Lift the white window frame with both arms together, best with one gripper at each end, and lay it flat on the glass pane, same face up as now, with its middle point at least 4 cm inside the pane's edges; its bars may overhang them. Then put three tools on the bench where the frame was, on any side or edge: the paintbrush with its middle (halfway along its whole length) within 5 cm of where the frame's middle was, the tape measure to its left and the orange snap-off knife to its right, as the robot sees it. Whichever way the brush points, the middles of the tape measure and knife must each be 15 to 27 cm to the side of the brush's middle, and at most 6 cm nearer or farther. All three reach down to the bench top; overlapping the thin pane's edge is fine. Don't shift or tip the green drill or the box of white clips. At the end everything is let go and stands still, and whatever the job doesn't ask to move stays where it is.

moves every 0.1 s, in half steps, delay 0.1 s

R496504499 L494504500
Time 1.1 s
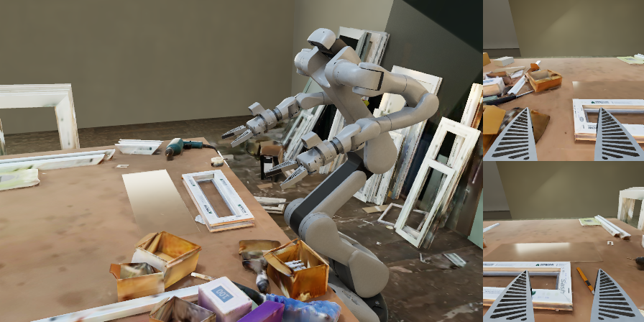C520 R484665756414538467464502593119e640612795 L529664635413537467465502594119e681608690

R492508497501500498500 L489510500501500498500
R481520493502502494500 L474522501502500494500
R472524490503502492500 L461528501503502492500
R458530482503502491493 L443534498503502491494
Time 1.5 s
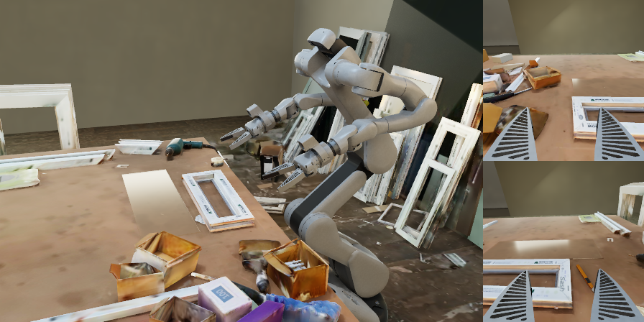C520 R482669756415542468465502594119e637618794 L526668635415541468465501594119e678615688

R447538481506502489493 L432542499505502487494
R437544475507502488492 L417546499505504487492
R429550472507502488495 L409548499505504487495
R423554472507502486492 L403558496506502483492
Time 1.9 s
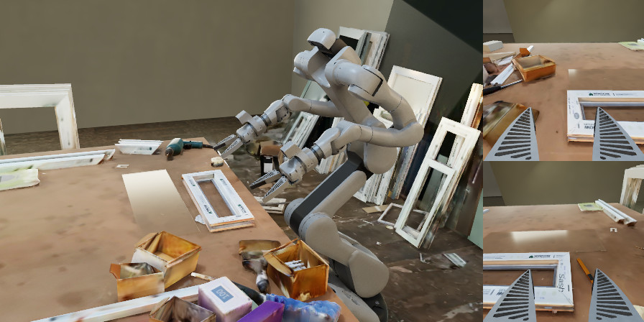C520 R473679752419551471467501594109e623636790 L513679636419551471467500594109e663636680

R421556471506504483494 L400560495504502482494
R429546474505504487493 L408548494503504486493
R436536477505502491500 L422538493504502489500
R456526486505502493500 L446526495503500492500
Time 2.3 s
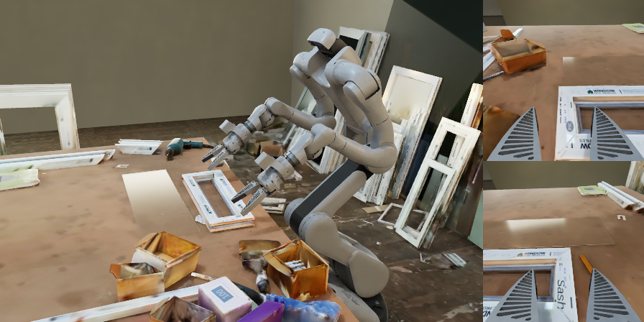C520 R459692747425562475469501595099e601652782 L496691636425562476469500595099e638654670

R471514492 L463514497501500496500
R487506495 L484506496
R494502498 L495502496
Re490504503
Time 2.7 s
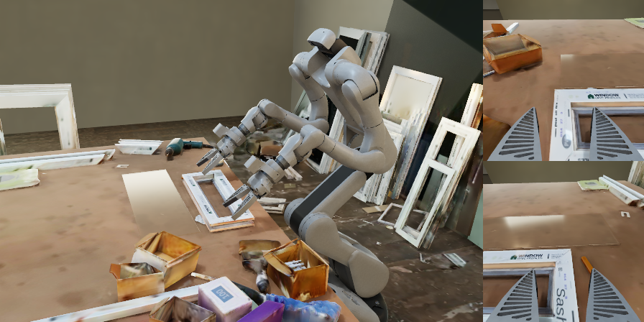C520 R455695746427564477470500595098e594656779 L490694636427564477470500595098e628657668

hold
hold
hold
hold
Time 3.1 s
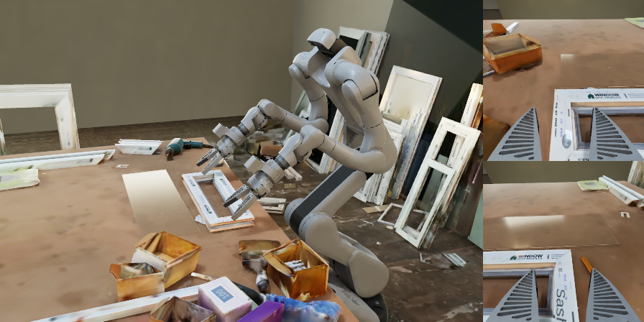C520 R455695745427564477470500595098e594656780 L490694636427564477469500595098e628657668

R500508500 L500508500
R500516500 L500516500
R504536501 L499534502
R504550500 L501550503
R506546500 L503546503
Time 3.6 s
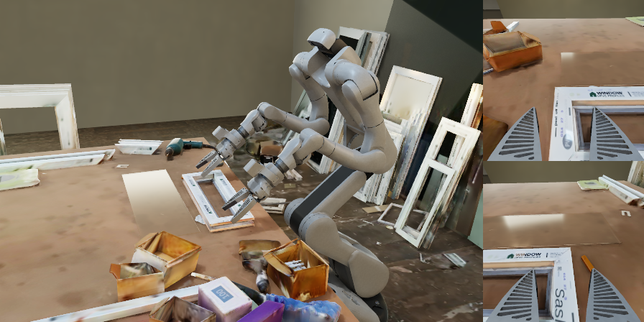C520 R454699746426563477470500595098e595655781 L489699636427564476469500595098e629657668

R506534500 L503534503
R504524500 L501522503
R504520500 L501518503
R503512497501500498460 L501510503501502498460
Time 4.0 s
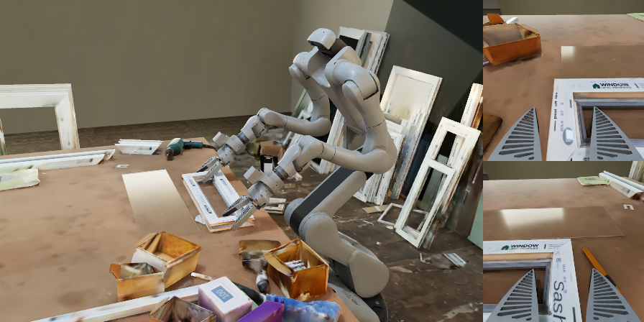C520 R454705746426563477470500595098e597655781 L489705635427564476469500595098e631656669

R503506497501500498460 L503506503501502498460
R503502499501500498460 L500502504500502500460
R501502503501500498460 L500500500500500500460
R501502503501500498460 L500500500500500500460
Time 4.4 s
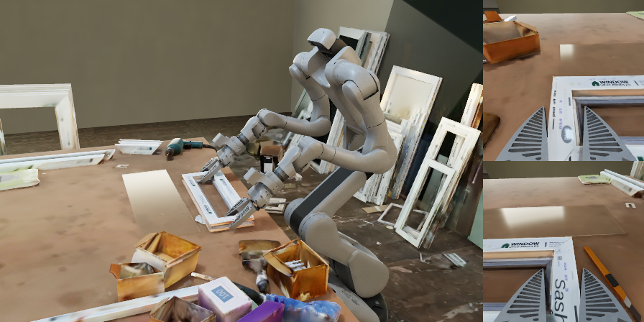C520 R454706745427564477470500595065e597655781 L490706636427564477470500595066e631656668

R501502503500500500460 L502502501500500500460
R501494503 L500494500
R501486503 L500486500
R487476501 L487474500
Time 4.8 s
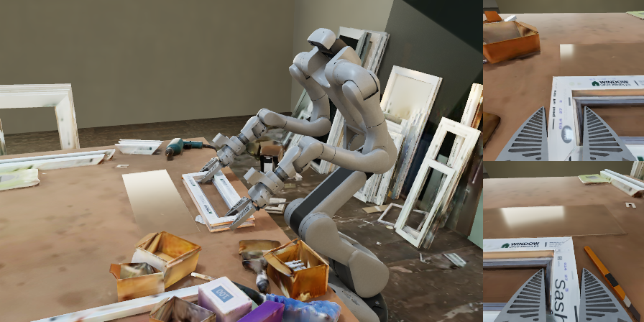C520 R455706745427564477470500595065e596655781 L490706636427565477470500595066e631656668

R471464502 L472464500
R446452502 L449452500
R432448500 L434446499
R408456500 L411456499
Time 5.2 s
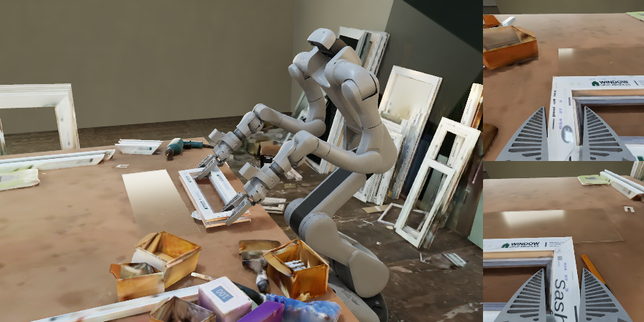C520 R449700746428565477470500595065e587657780 L484700637428565477470500595066e622658667

R393470501 L397470501
R373480503499498502490 L380480503
R362484505 L366484504499498504490
R364482505 L369484503
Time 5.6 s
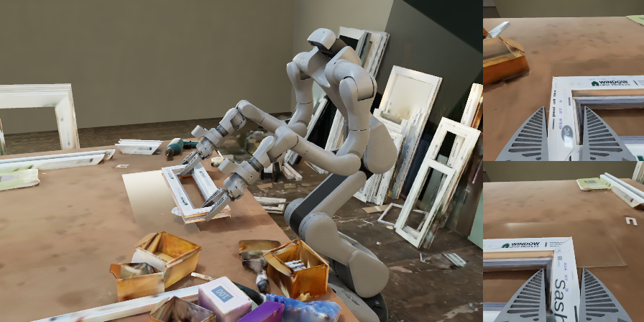C520 R429698746428566476469501595065e566660777 L464698638428566477470500595066e602659665

R374482501 L377482499
R395488502 L397488501
R412492502 L415490501
R429504502 L430502500
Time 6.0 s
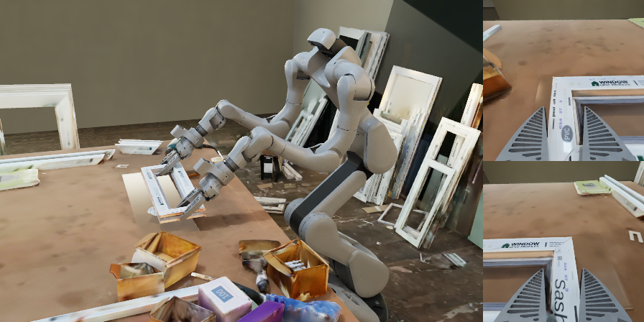C520 R407698747428565476469500595065e546657776 L443698638428565477469500595066e583656664

R437510503e457486508 L438512501
R453514500e469490510 L454516498
R464512500 L467512498e479488482
R477508498 L481508495e490492481
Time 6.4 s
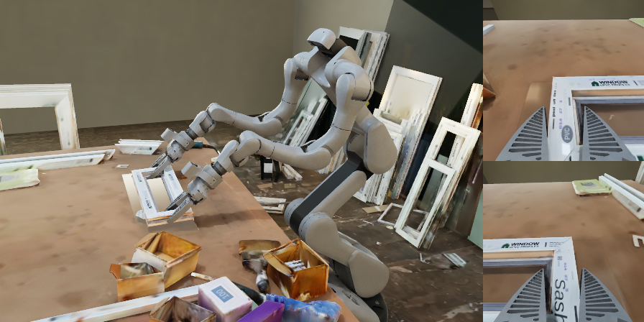C520 R397702748428565476469501595065e538654777 L433702639427565477469500595066e575653663

R489506496 L489506494
R492500497501498503526 L495500496499498502525
R494496498501498503526 L497496497499498502525
R496494499499500502524 L497496497499498502523
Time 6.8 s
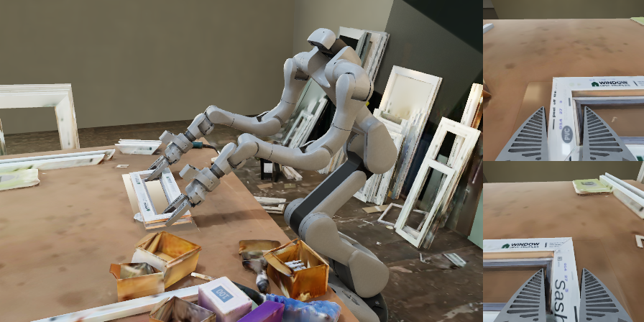C520 R395704748428565476469500595075e537654777 L431704639427564476469500595076e575652662

R499498497499500502505 L498498499500500500505e499498491
Le499498491
hold
hold
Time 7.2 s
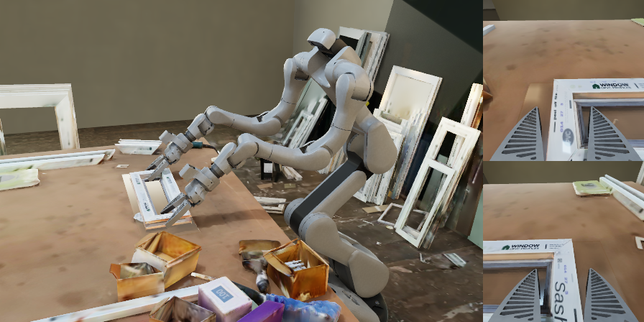C520 R395704748427564476469500595089e537654777 L431703638427564476468500595089e575652661

hold
R500496500 L501490503
R500494500 L504480501
R502492501 L508452503
R504490501 L513434505
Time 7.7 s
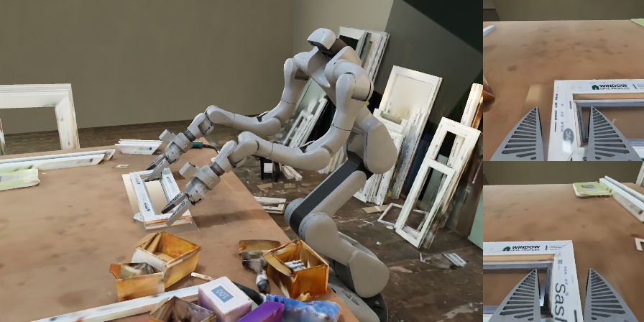C520 R395703747427564476468500595089e537654777 L432701638428564476469501595089e574652661

R505484504 L520438499497506497500
R505478504 L524454492496512492500
R504472506 L523470489495514492505
R504468506 L520480486493512491505
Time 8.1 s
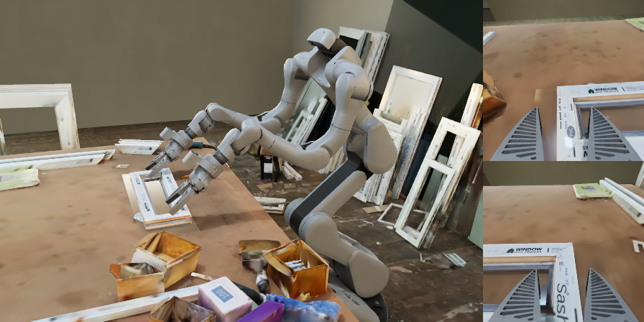C520 R396699747427564476468500595089e537654777 L436691638429567478473503596090e574651657

R507464505 L519490488495512492500
R509464503 L517492487494512493500
R515470506498498499500 L524494470490510492500
R518478509 L525492462489510490500
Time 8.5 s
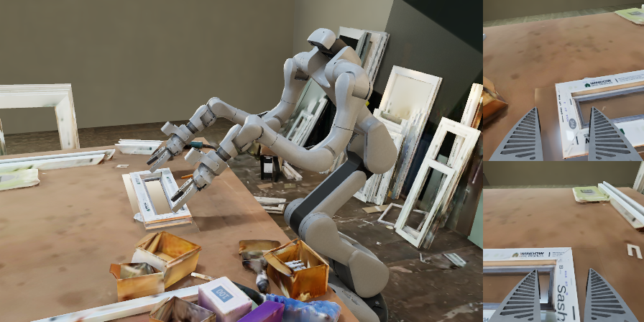C520 R397693748427564476468500595089e537654778 L440689638430570483483507598092e574646643

R526488512501496498496 L526492463490512488505e504436403
R531494509499494497500e511504534 L528490459487514489505
R536500513499492497493 L538486450482520485507
R539504521503494499500 L550486457482528479506e503374393
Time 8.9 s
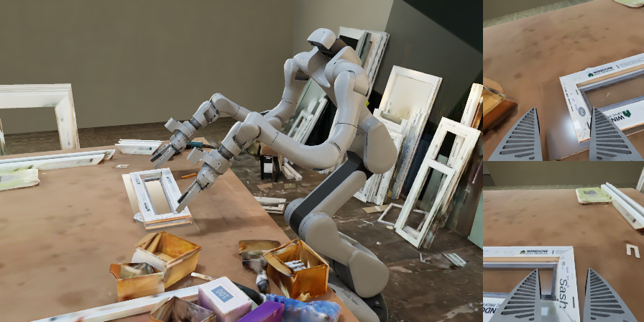C520 R402690749428564473465500594084e539655783 L446689635435575487496514599097e575633625

R547506517501492498493 L553476430479530477507
R551508517499490497495 L551468425479532477505
R554510522501490498492 L551470438480530478506e498358442
R556508521501490498494 L542464439481528482505
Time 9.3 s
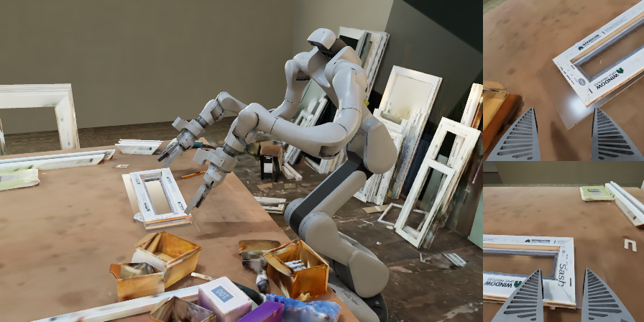C520 R411690753430565469460500591075e545656791 L459689629448585492524524594104e575609609

R557508519501490498492 L533460444482526485506
R557508519501488498495 L535468456485526484500
R558508517501488498492e544492561 L539472459485526484505e498404489
R557508519501490498494 L533470461487526484500e499408491
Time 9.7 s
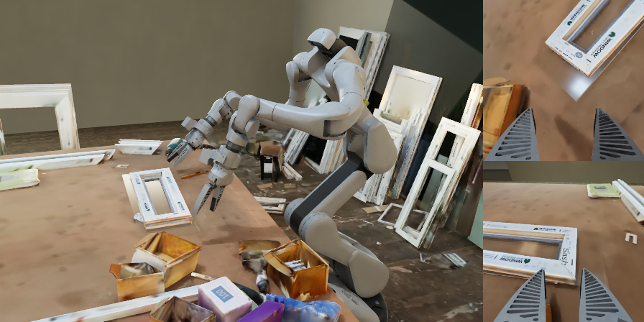C520 R422691756433565464453500588064e553656800 L470688621461592491547528584110e574589603

R555508524503490499492 L527460457486526486505
R557508519501488498494 L532468459487528484500
R556508516501490498492 L543476458485532482505
R554508516501490498495 L550478457484534479500
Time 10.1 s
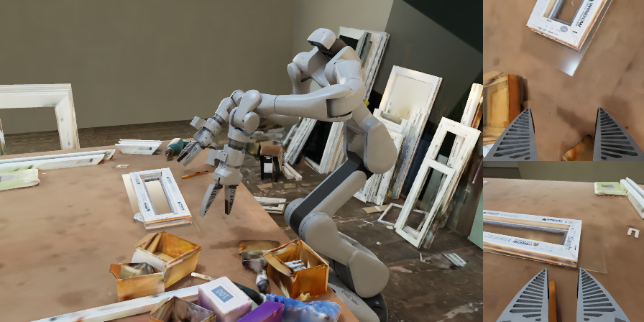C520 R433692761436566460447500585053e562654810 L480687613473596489567527569115e574574603

R551506512499490497494e543478546 L555482454482536479500
R546506513501492498496e539478544 L558488451483538477500
R539506514503492499494 L564496449484538475500
R536506511500492500500 L565500445483536477500
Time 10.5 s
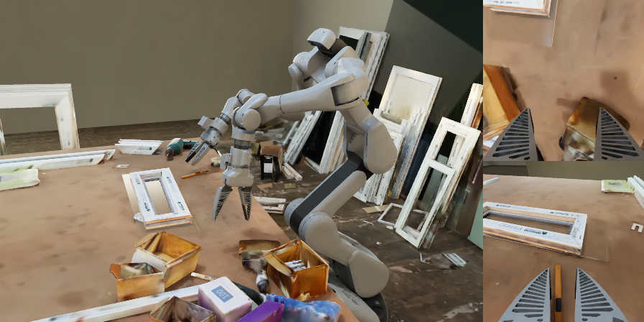C520 R442693764439567457442500581045e570650817 L495687602487597481587520544117e576566603

R531504507498494499500 L566504448483536477500
R527504508501496498500 L567508450484536475500
R519500505 L556508459487530478500
R516498504500496500500 L547508466489524483500e502476505
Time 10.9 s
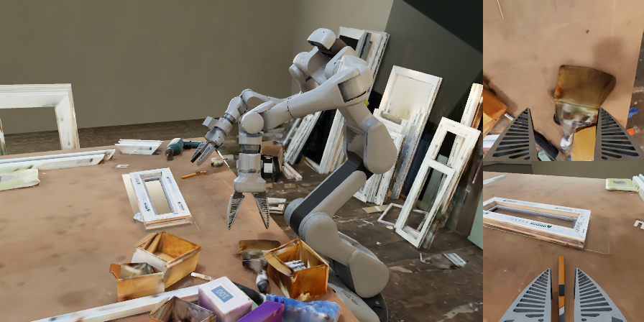C520 R448694766441567455439500579042e576648821 L509689591499596470598507518117e579563602

R512498502 L532506478493516489500e495472507
R509500503 L505490487497510497500
R504498501 L500494496
hold
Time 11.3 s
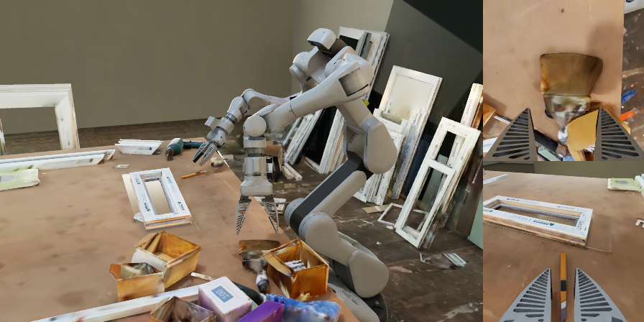C520 R450695766442567454438500578042e578647822 L515690587502594466600500508117e579560603

hold
hold
R498502499 L506508496503498499500
R497510497 L509516493506494500500
R492526493 L513540488510490502500
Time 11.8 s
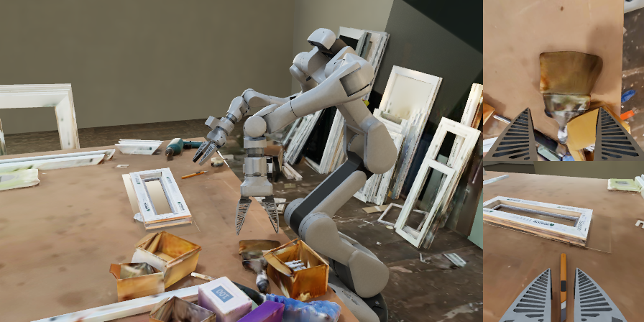C520 R450695766442567454438500578042e578647822 L515690586503594467600500509117e579560603

R487538489 L513558481513490500500e494514500
R482540491 L515564482509494499500e480514503
R482538491500498500500 L504554484
R486528493 L503540492
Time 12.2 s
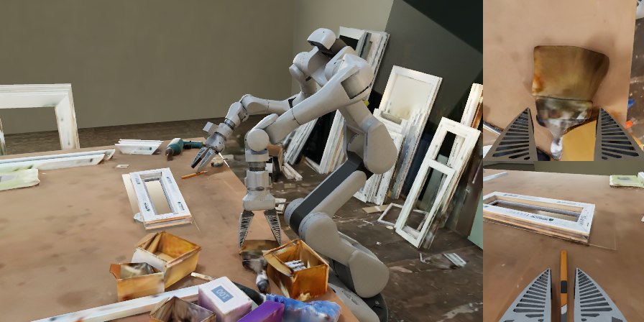C520 R447702764442567454438500578042e577648821 L517701582504596473599500514117e578563603

R491520495 L505530498
R494514493 L500522500
R495512496 L500520500
R496508499500500500460 L501512503
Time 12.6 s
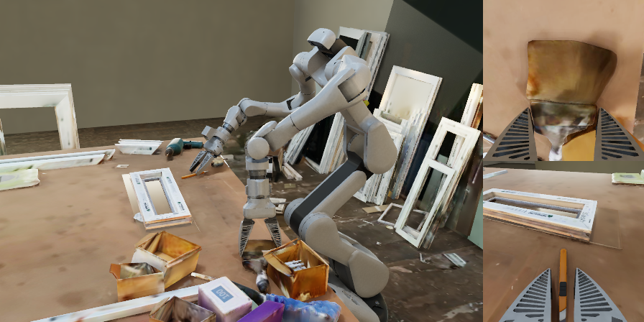C520 R446705763442567453437500578042e575649820 L517706580504596473599500514117e576565603

R498506499500500500460 L500506504
R499504497500500500479 L500504504500500500478
R503506499501500498491 L500504504500500500478
R503506499501500498492 L500504504500500500479
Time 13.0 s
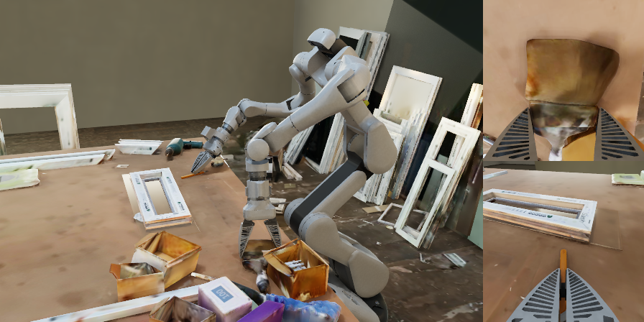C520 R445705763442566453437500578009e575649820 L517707580504596472599500514117e576566603

R503506499501500498492 L500504504502500501480
R503506499 L500504504502500501480
R502506501 L500504504
R504506501 L500504504
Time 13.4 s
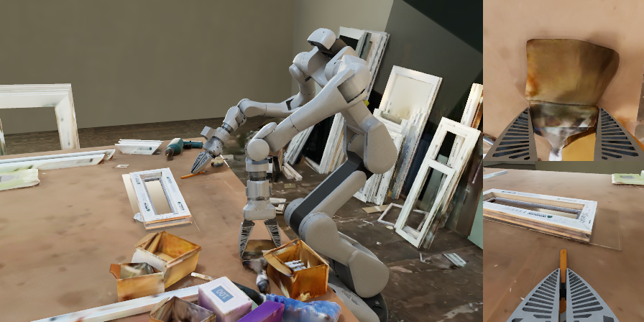C520 R445705763442567453437500578009e575649820 L517707580504596472599500514116e576566603

R504506501 L500504504
R504506501 L500504504
R504504501 L500504504
R504504501 L500504504
R504506501 L500504504
R504506501 L500504504
R504504501 L500504504
R504504501 L500504504
R504506501 L500504504
R504506501 L500504504
R504496501 L495498513
R504486501 L491494520
R504464495 L477480540
R500442489 L466466552
R501438468 L450450571
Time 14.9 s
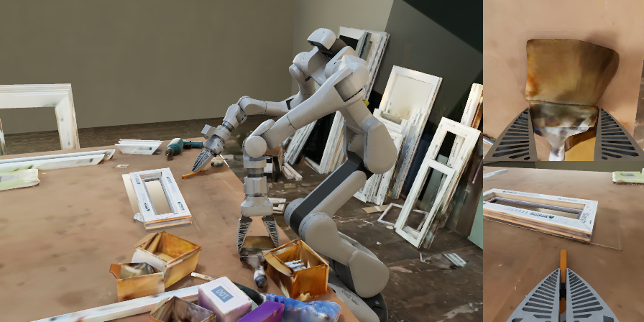C520 R446702762443568453437501578009e574649820 L515704585504596473599500514116e573565604

R507442451 L444442584
R514466426 L440440595
R520488409 L440442599
R514514426 L447462609
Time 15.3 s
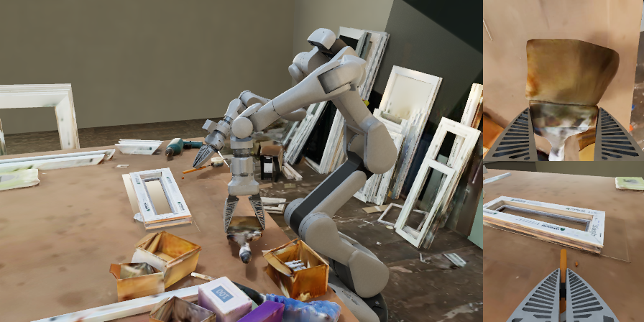C520 R449696751443568454437500578009e572651816 L503693603504596473599500514116e564560610

R505532451 L457482616498500499490
R500536472 L471500626499496497490e418500566
R499532485 L474508629499494497490e417508574
R498524493 L466510626498494499490
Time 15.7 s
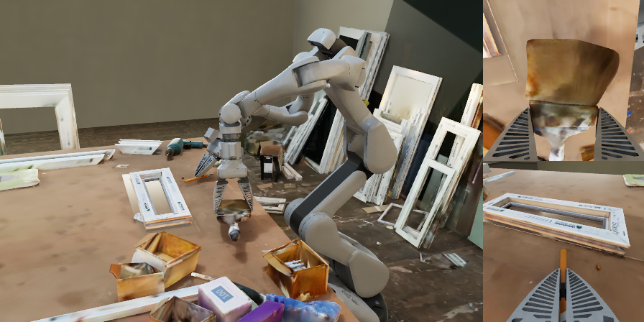C520 R451702742443568453437500577009e574654811 L494689627504596473599500517116e550558621

R499516497 L470514628499494497490
R496506499499502502526 L474516629501492498490
R498500499499502502526 L477516632501492498490
R500498500499500502519e500496511 L478516630499492497490e445518614
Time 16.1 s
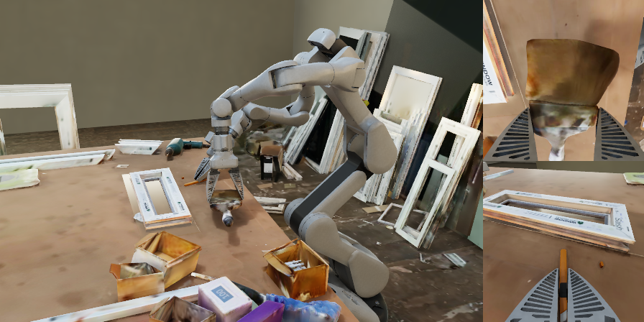C520 R451706741442567453437500578022e575654811 L486690652505596474597501522116e536563638

R498496499e497494514 L478514630499492497490e454514626
R500488500 L466510626499494502490
R503478499 L470512628500494500490
R505454504 L485520605e488520619
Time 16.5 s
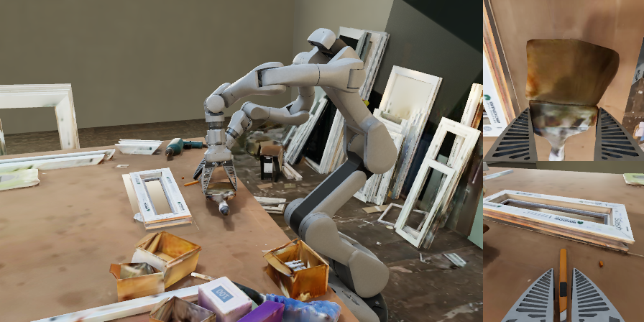C520 R452705742442567454437500578032e575653812 L480692677507596474596500529116e528567660

R507436509 L488522585500498500490
R513438522498498499507 L483524564
R517448534498494499507 L489532553
R527474561500488500515e524454575 L494540540
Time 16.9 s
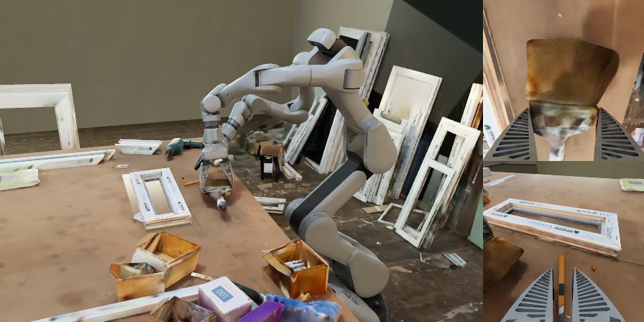C520 R453694745443567453437501577036e575651815 L477697692508596474595501531116e527572679

R534496581502484501513e543436592 L496544535e512538566
R541510602502480501521 L499536525e512530554
R549514612501478498516 L494522523
R548516620503478499523 L500520511
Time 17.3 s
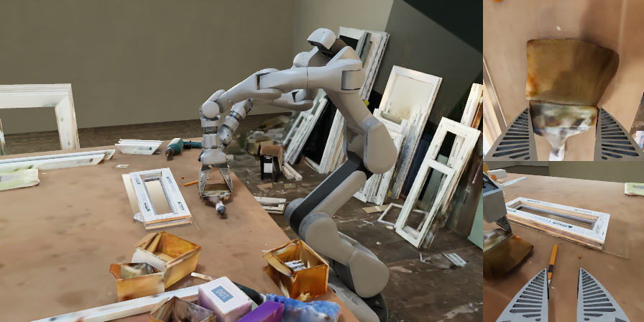C520 R459691763448566446428500569059e582640830 L475704698508596474595500530116e528578689

R546514617503478499517 L502516505
R543510614503480499522 L502510501501498498514
R538508610500480500515 L504504501
R528504591500484500516
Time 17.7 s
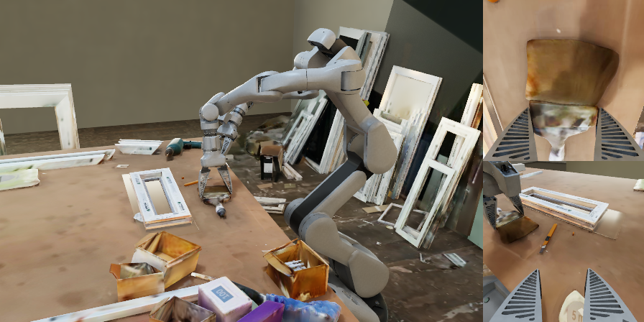C520 R469694786458567439418501557086e589630838 L475706698509596474595500531117e529581692

R519500575501488503511
R510496548501492503508
R503494531501494503500
R497492514
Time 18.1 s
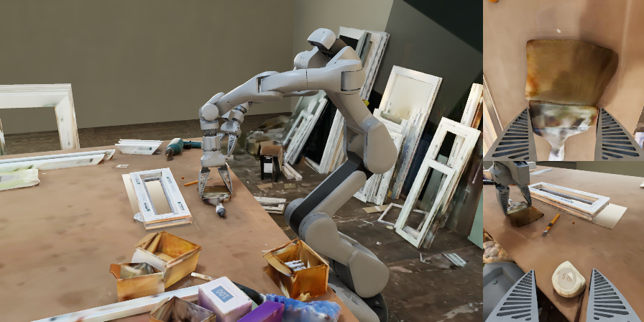C520 R474695799463567436414501551100e589627840 L475706699509596474595500531118e529581692

R494492504e496486511
R493492502e498486510
R494492500
R492490499
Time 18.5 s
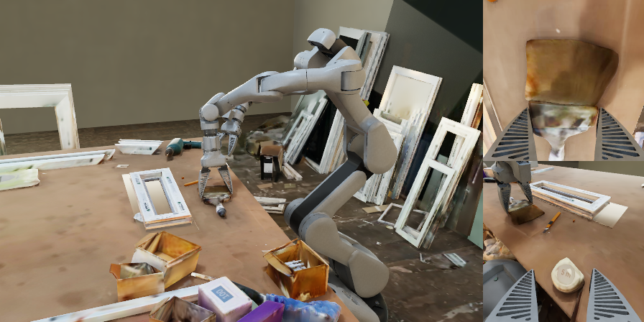C520 R474696801464568436413501550101e588625842 L476706699509596474595500531119e529581692

R492488497
R492490499
R496496499
hold
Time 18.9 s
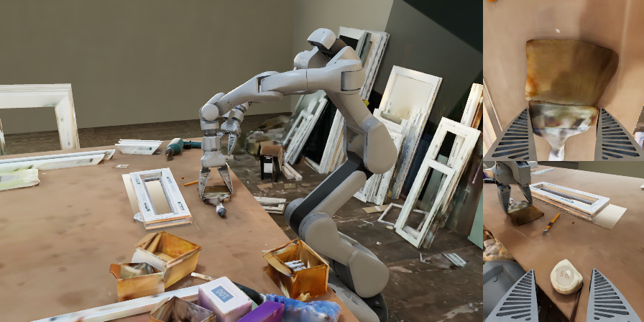C520 R473695801463567436413500550101e588625842 L476706699509596474595500531119e529581692

hold
hold
R497508497 L500488500
R496516494 L500478500
R492538486 L496452494
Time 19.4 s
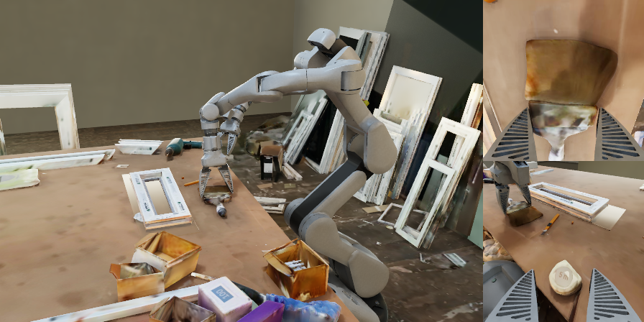C520 R473695800463567436413500550101e588625842 L476705699509596474595499531119e529579691

R487552484 L495432490
R486544486e482510498 L492436459504494506500
R489532490e485504499 L493450431507490509500
R495524492 L493462391509484510500
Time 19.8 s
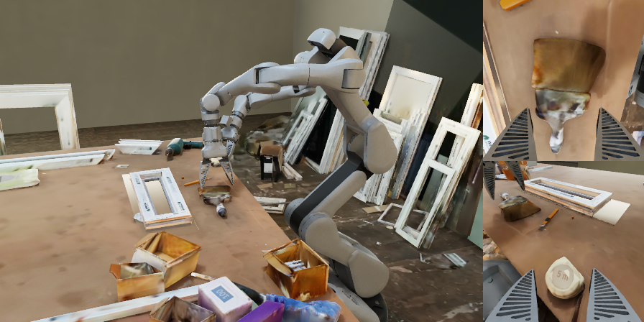C520 R471703798463567436413500550101e585628841 L477695696508597477595500532119e528570680

R496518492 L496472373514480509500e515456337
R498510495500500500460 L499474359515478512500
R501508498500500500460 L495470357516478514500
R503506499501500498460 L499472357519478513500
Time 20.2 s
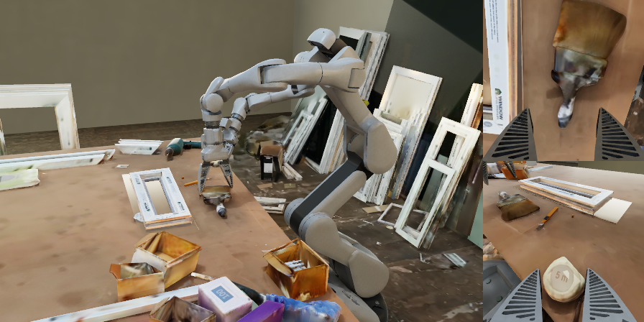C520 R469705797462566435414500550079e584628840 L477690672504599487590502544119e531563650

R504508500501500498460 L497472356519478513500
R504508500501500498460 L497472356519478513500e587470389
R504508500501500498460 L497470358517478513500e589476407
R504498500 L493464363518478515500
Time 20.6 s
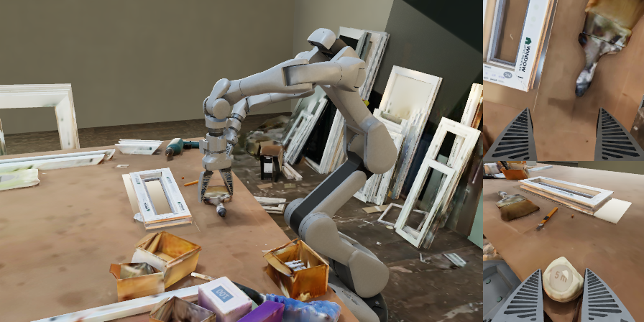C520 R469705797462566435414500550076e584628841 L478686644497600500583502556119e547559624

R504488500 L496470360518478515500
R504464495 L499472359517478513500
R502444488 L497470363517480513500
R496446464 L498474384513482511500e555518465
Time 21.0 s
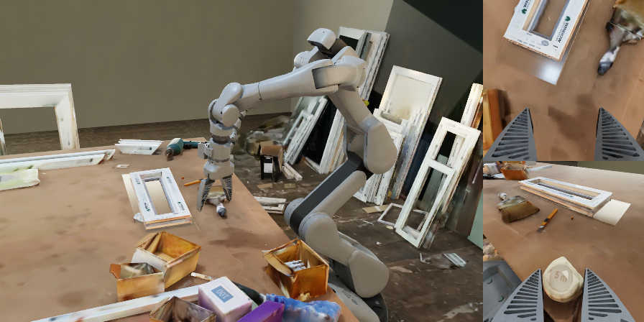C520 R469701796462567436414500551076e584627841 L478680618488599512574501568119e562558611

R490454447498498499490 L498480401511484510500e541520475
R471468417499496502490 L504496436509490505500
R456482394499494502490 L504496455503494503500
R450486375499492502490 L501498479
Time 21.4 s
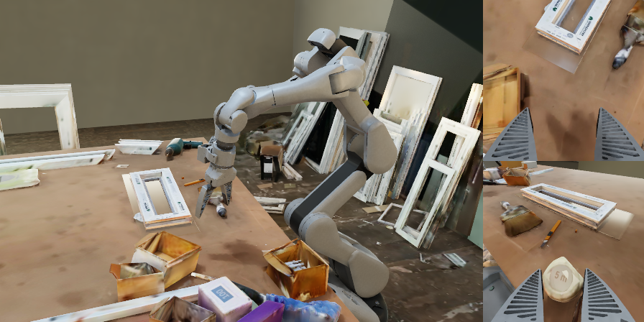C520 R466695784464568436413501550076e581626842 L478677602482597517568500574119e569561607

R442484374499494504490 L500500489
R441482372499494504490 L500500494
R437480375499494504490 L500500496
R434476373500494504490 L500500496
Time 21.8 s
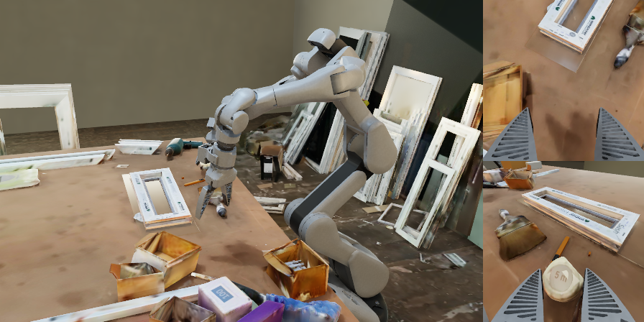C520 R458697758467568434411502546076e565630840 L478677600481597517567500574119e569561606

R431474375500494506490 L500500496
R428470376498494506490 L500500496
R425466379498496506490
R431464375497498508490
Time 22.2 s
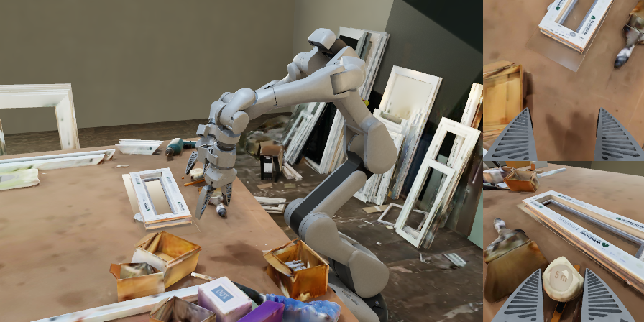C520 R449698733471569433409502542076e546635831 L478677600481597517567500574119e569561606

R440464367495496507490
R461470362496494505490
R474470361496496505490
R502474360497496503490
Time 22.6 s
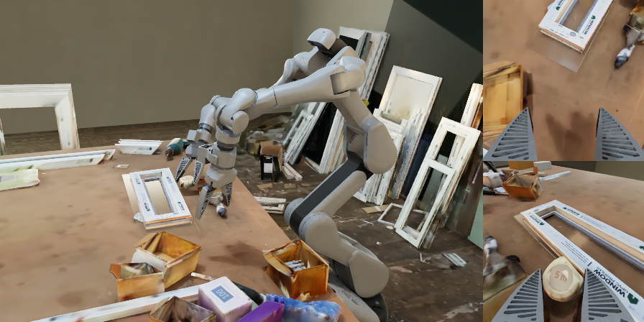C520 R443697710472568432408501539076e532641816 L478677600481597517567500574119e569561606

R500500500500500500490
R500500500500500500490
R507538505509502499490
R512504473
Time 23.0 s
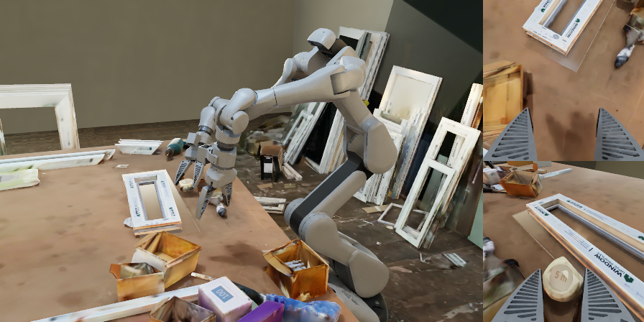C520 R444699704473570434408501539076e531643812 L478677600481597517567500574119e569561606

R490490498
R494492500
R494494500
R495484496
R498474495
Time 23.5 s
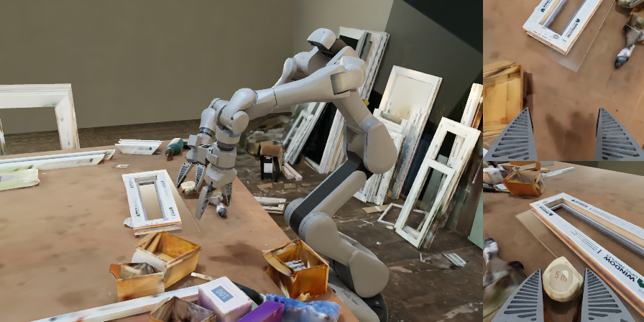C520 R445699703473570434408501538076e531644810 L478677600481597517567500574119e569561606

R507454486495498502490
R515438478492498504490
R528450457495498502490
R540466438497496501490
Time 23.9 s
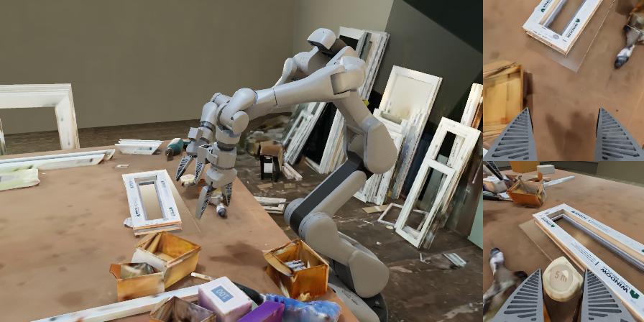C520 R445690700471568432408499538076e530644809 L478677600481597517567500574119e569561606

R549482418496494500490
R551492408498494499490
R550496405498494499490
R545490406497494501490
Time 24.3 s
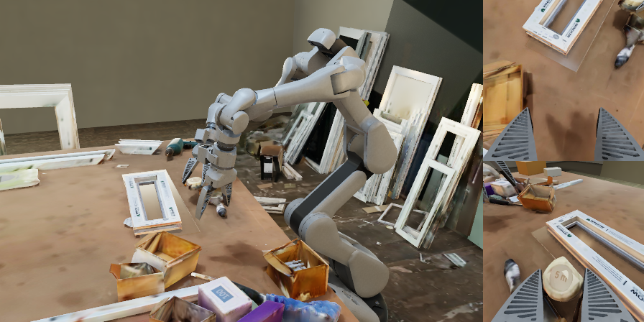C520 R454688684473567431407500536076e530647800 L478677600481597517567500574119e569561606

R550494410497494501490
R552496410498494499490e495508445
R558498413498494499490e497506445
R556498416
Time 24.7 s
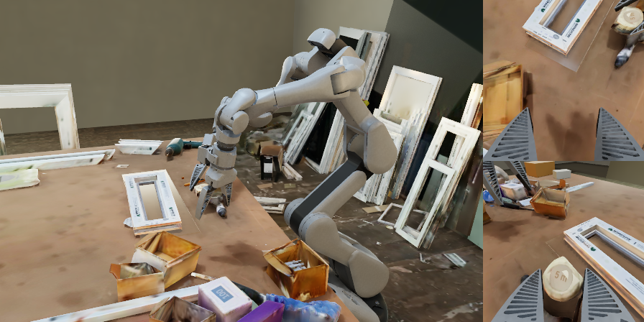C520 R464688667475566429405499532076e530650788 L478677600481597517567500574119e569561606

R564502417500494500490
R568504420500494500490
R568504425498494499490
R572506426
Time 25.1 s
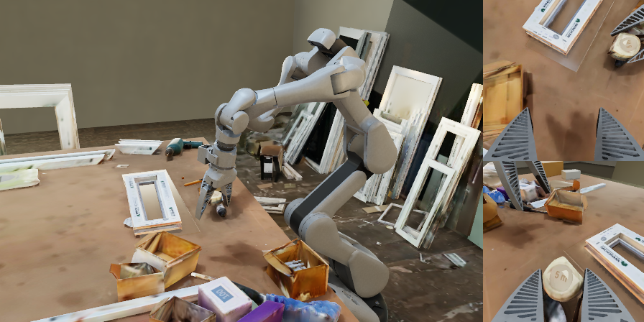C520 R476689651478566429404499529076e533652777 L478677600481597517567500574119e569561606

R565516432501496498490
R562524435e515502465
R539540451e508500484
R521548461498498499490
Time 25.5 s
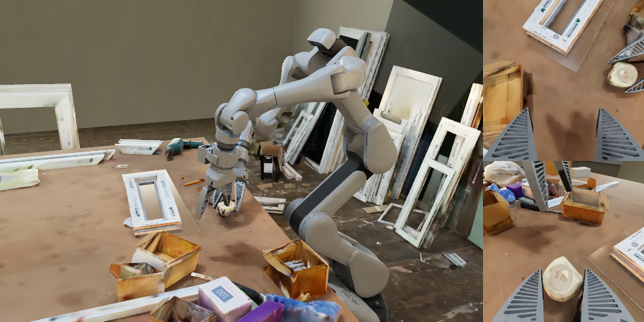C520 R488694638479567429404499527076e537653769 L478677600481597517567500574119e569561606

R509546476
R506538483
R505526491
R506518496
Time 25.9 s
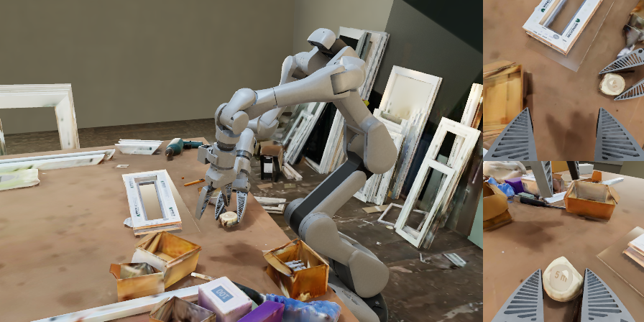C520 R490702634480567428404499527075e538654768 L478677600481597517567500574119e569561606

R505510498498498499524
R506508500500498500524
R506506500500500500521
R506506500
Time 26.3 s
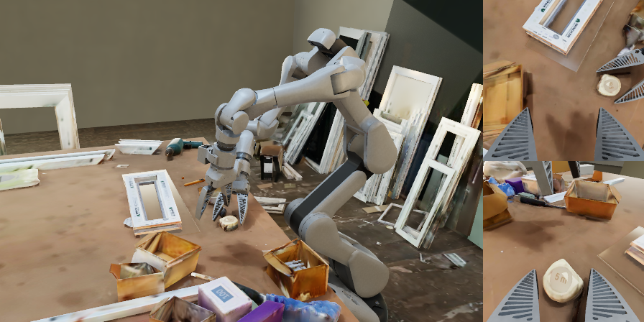C520 R490703634480566428404499527095e538654769 L478677600481597517567500574119e569561606

R506504500
R504502500
R504502500
R504502500
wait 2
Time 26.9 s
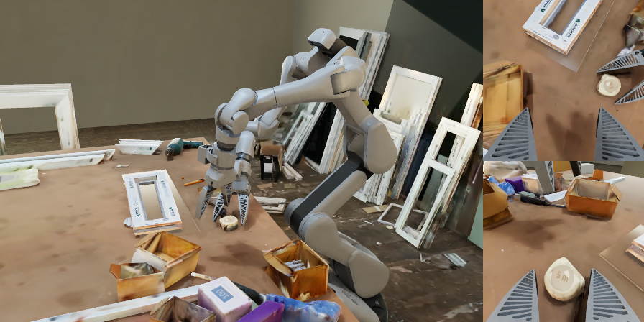C520 R490704634480566428404500527097e539654769 L478677600481597517567500574119e569561606

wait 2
R501490503
R500484504
R500466511
R500450517
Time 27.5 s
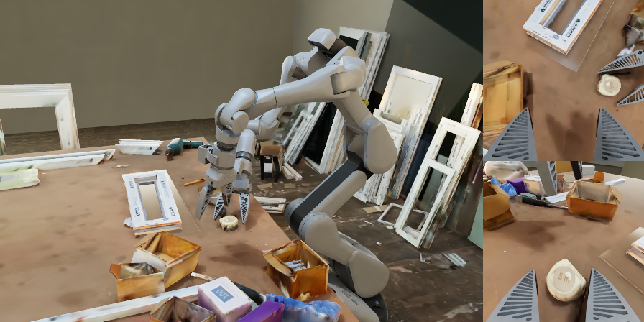C520 R491702634480566428403499526097e539654769 L478677600481597517567500574119e569561606

R506434530
R509426539
R511438540e486496510
R510450536e486496510
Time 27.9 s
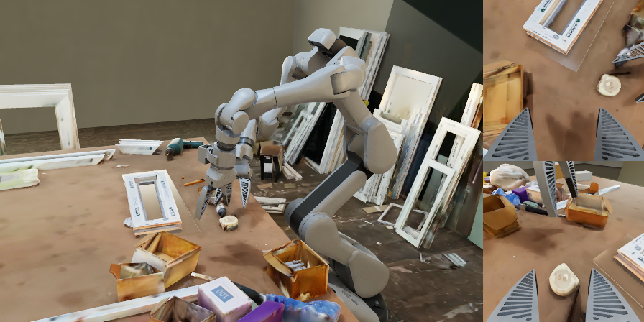C520 R493688640480566428404500526097e538654769 L478677600481597517567500574119e569561606

R499464527
R500476517
R501490509
R500496504e490496505
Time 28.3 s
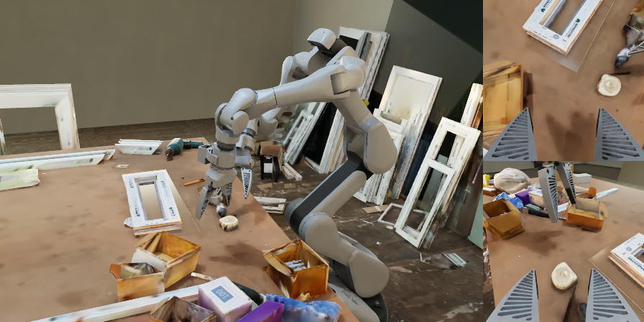C520 R493682644480566428404499526097e536653771 L478677600481597517567500574119e569561606

Re490496505
R493498502
R500502500
hold
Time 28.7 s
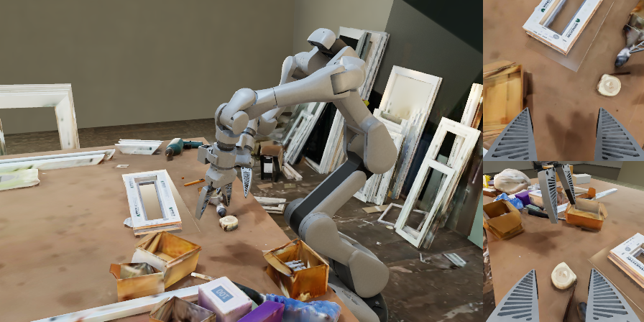C520 R493681645479566428404499527097e535653771 L478677600481597517567500574119e569561606

hold
hold
hold
hold
hold
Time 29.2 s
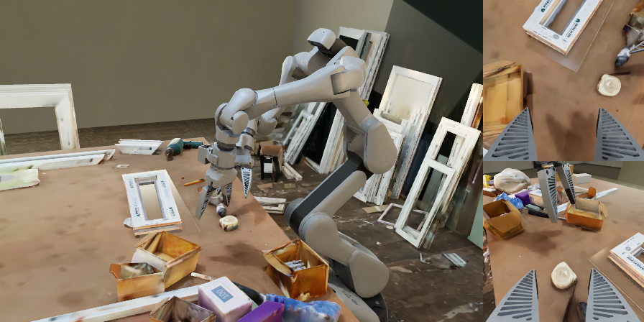C520 R493682645480566428404499527097e535653771 L478677600481597517567500574119e569561606

hold
hold
hold
hold
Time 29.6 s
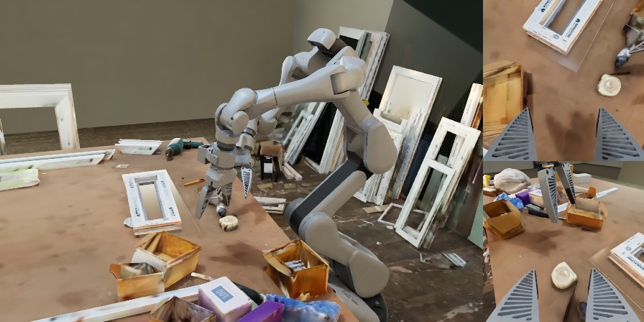C520 R493682645480566428404500527097e535653771 L478677600481597517567500574119e569561606

hold
hold
hold
hold
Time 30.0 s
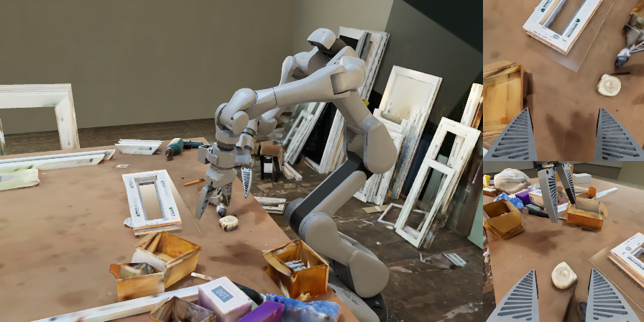C520 R493682645480566428404500527097e535653771 L478677600481597517567500574119e569561606

done
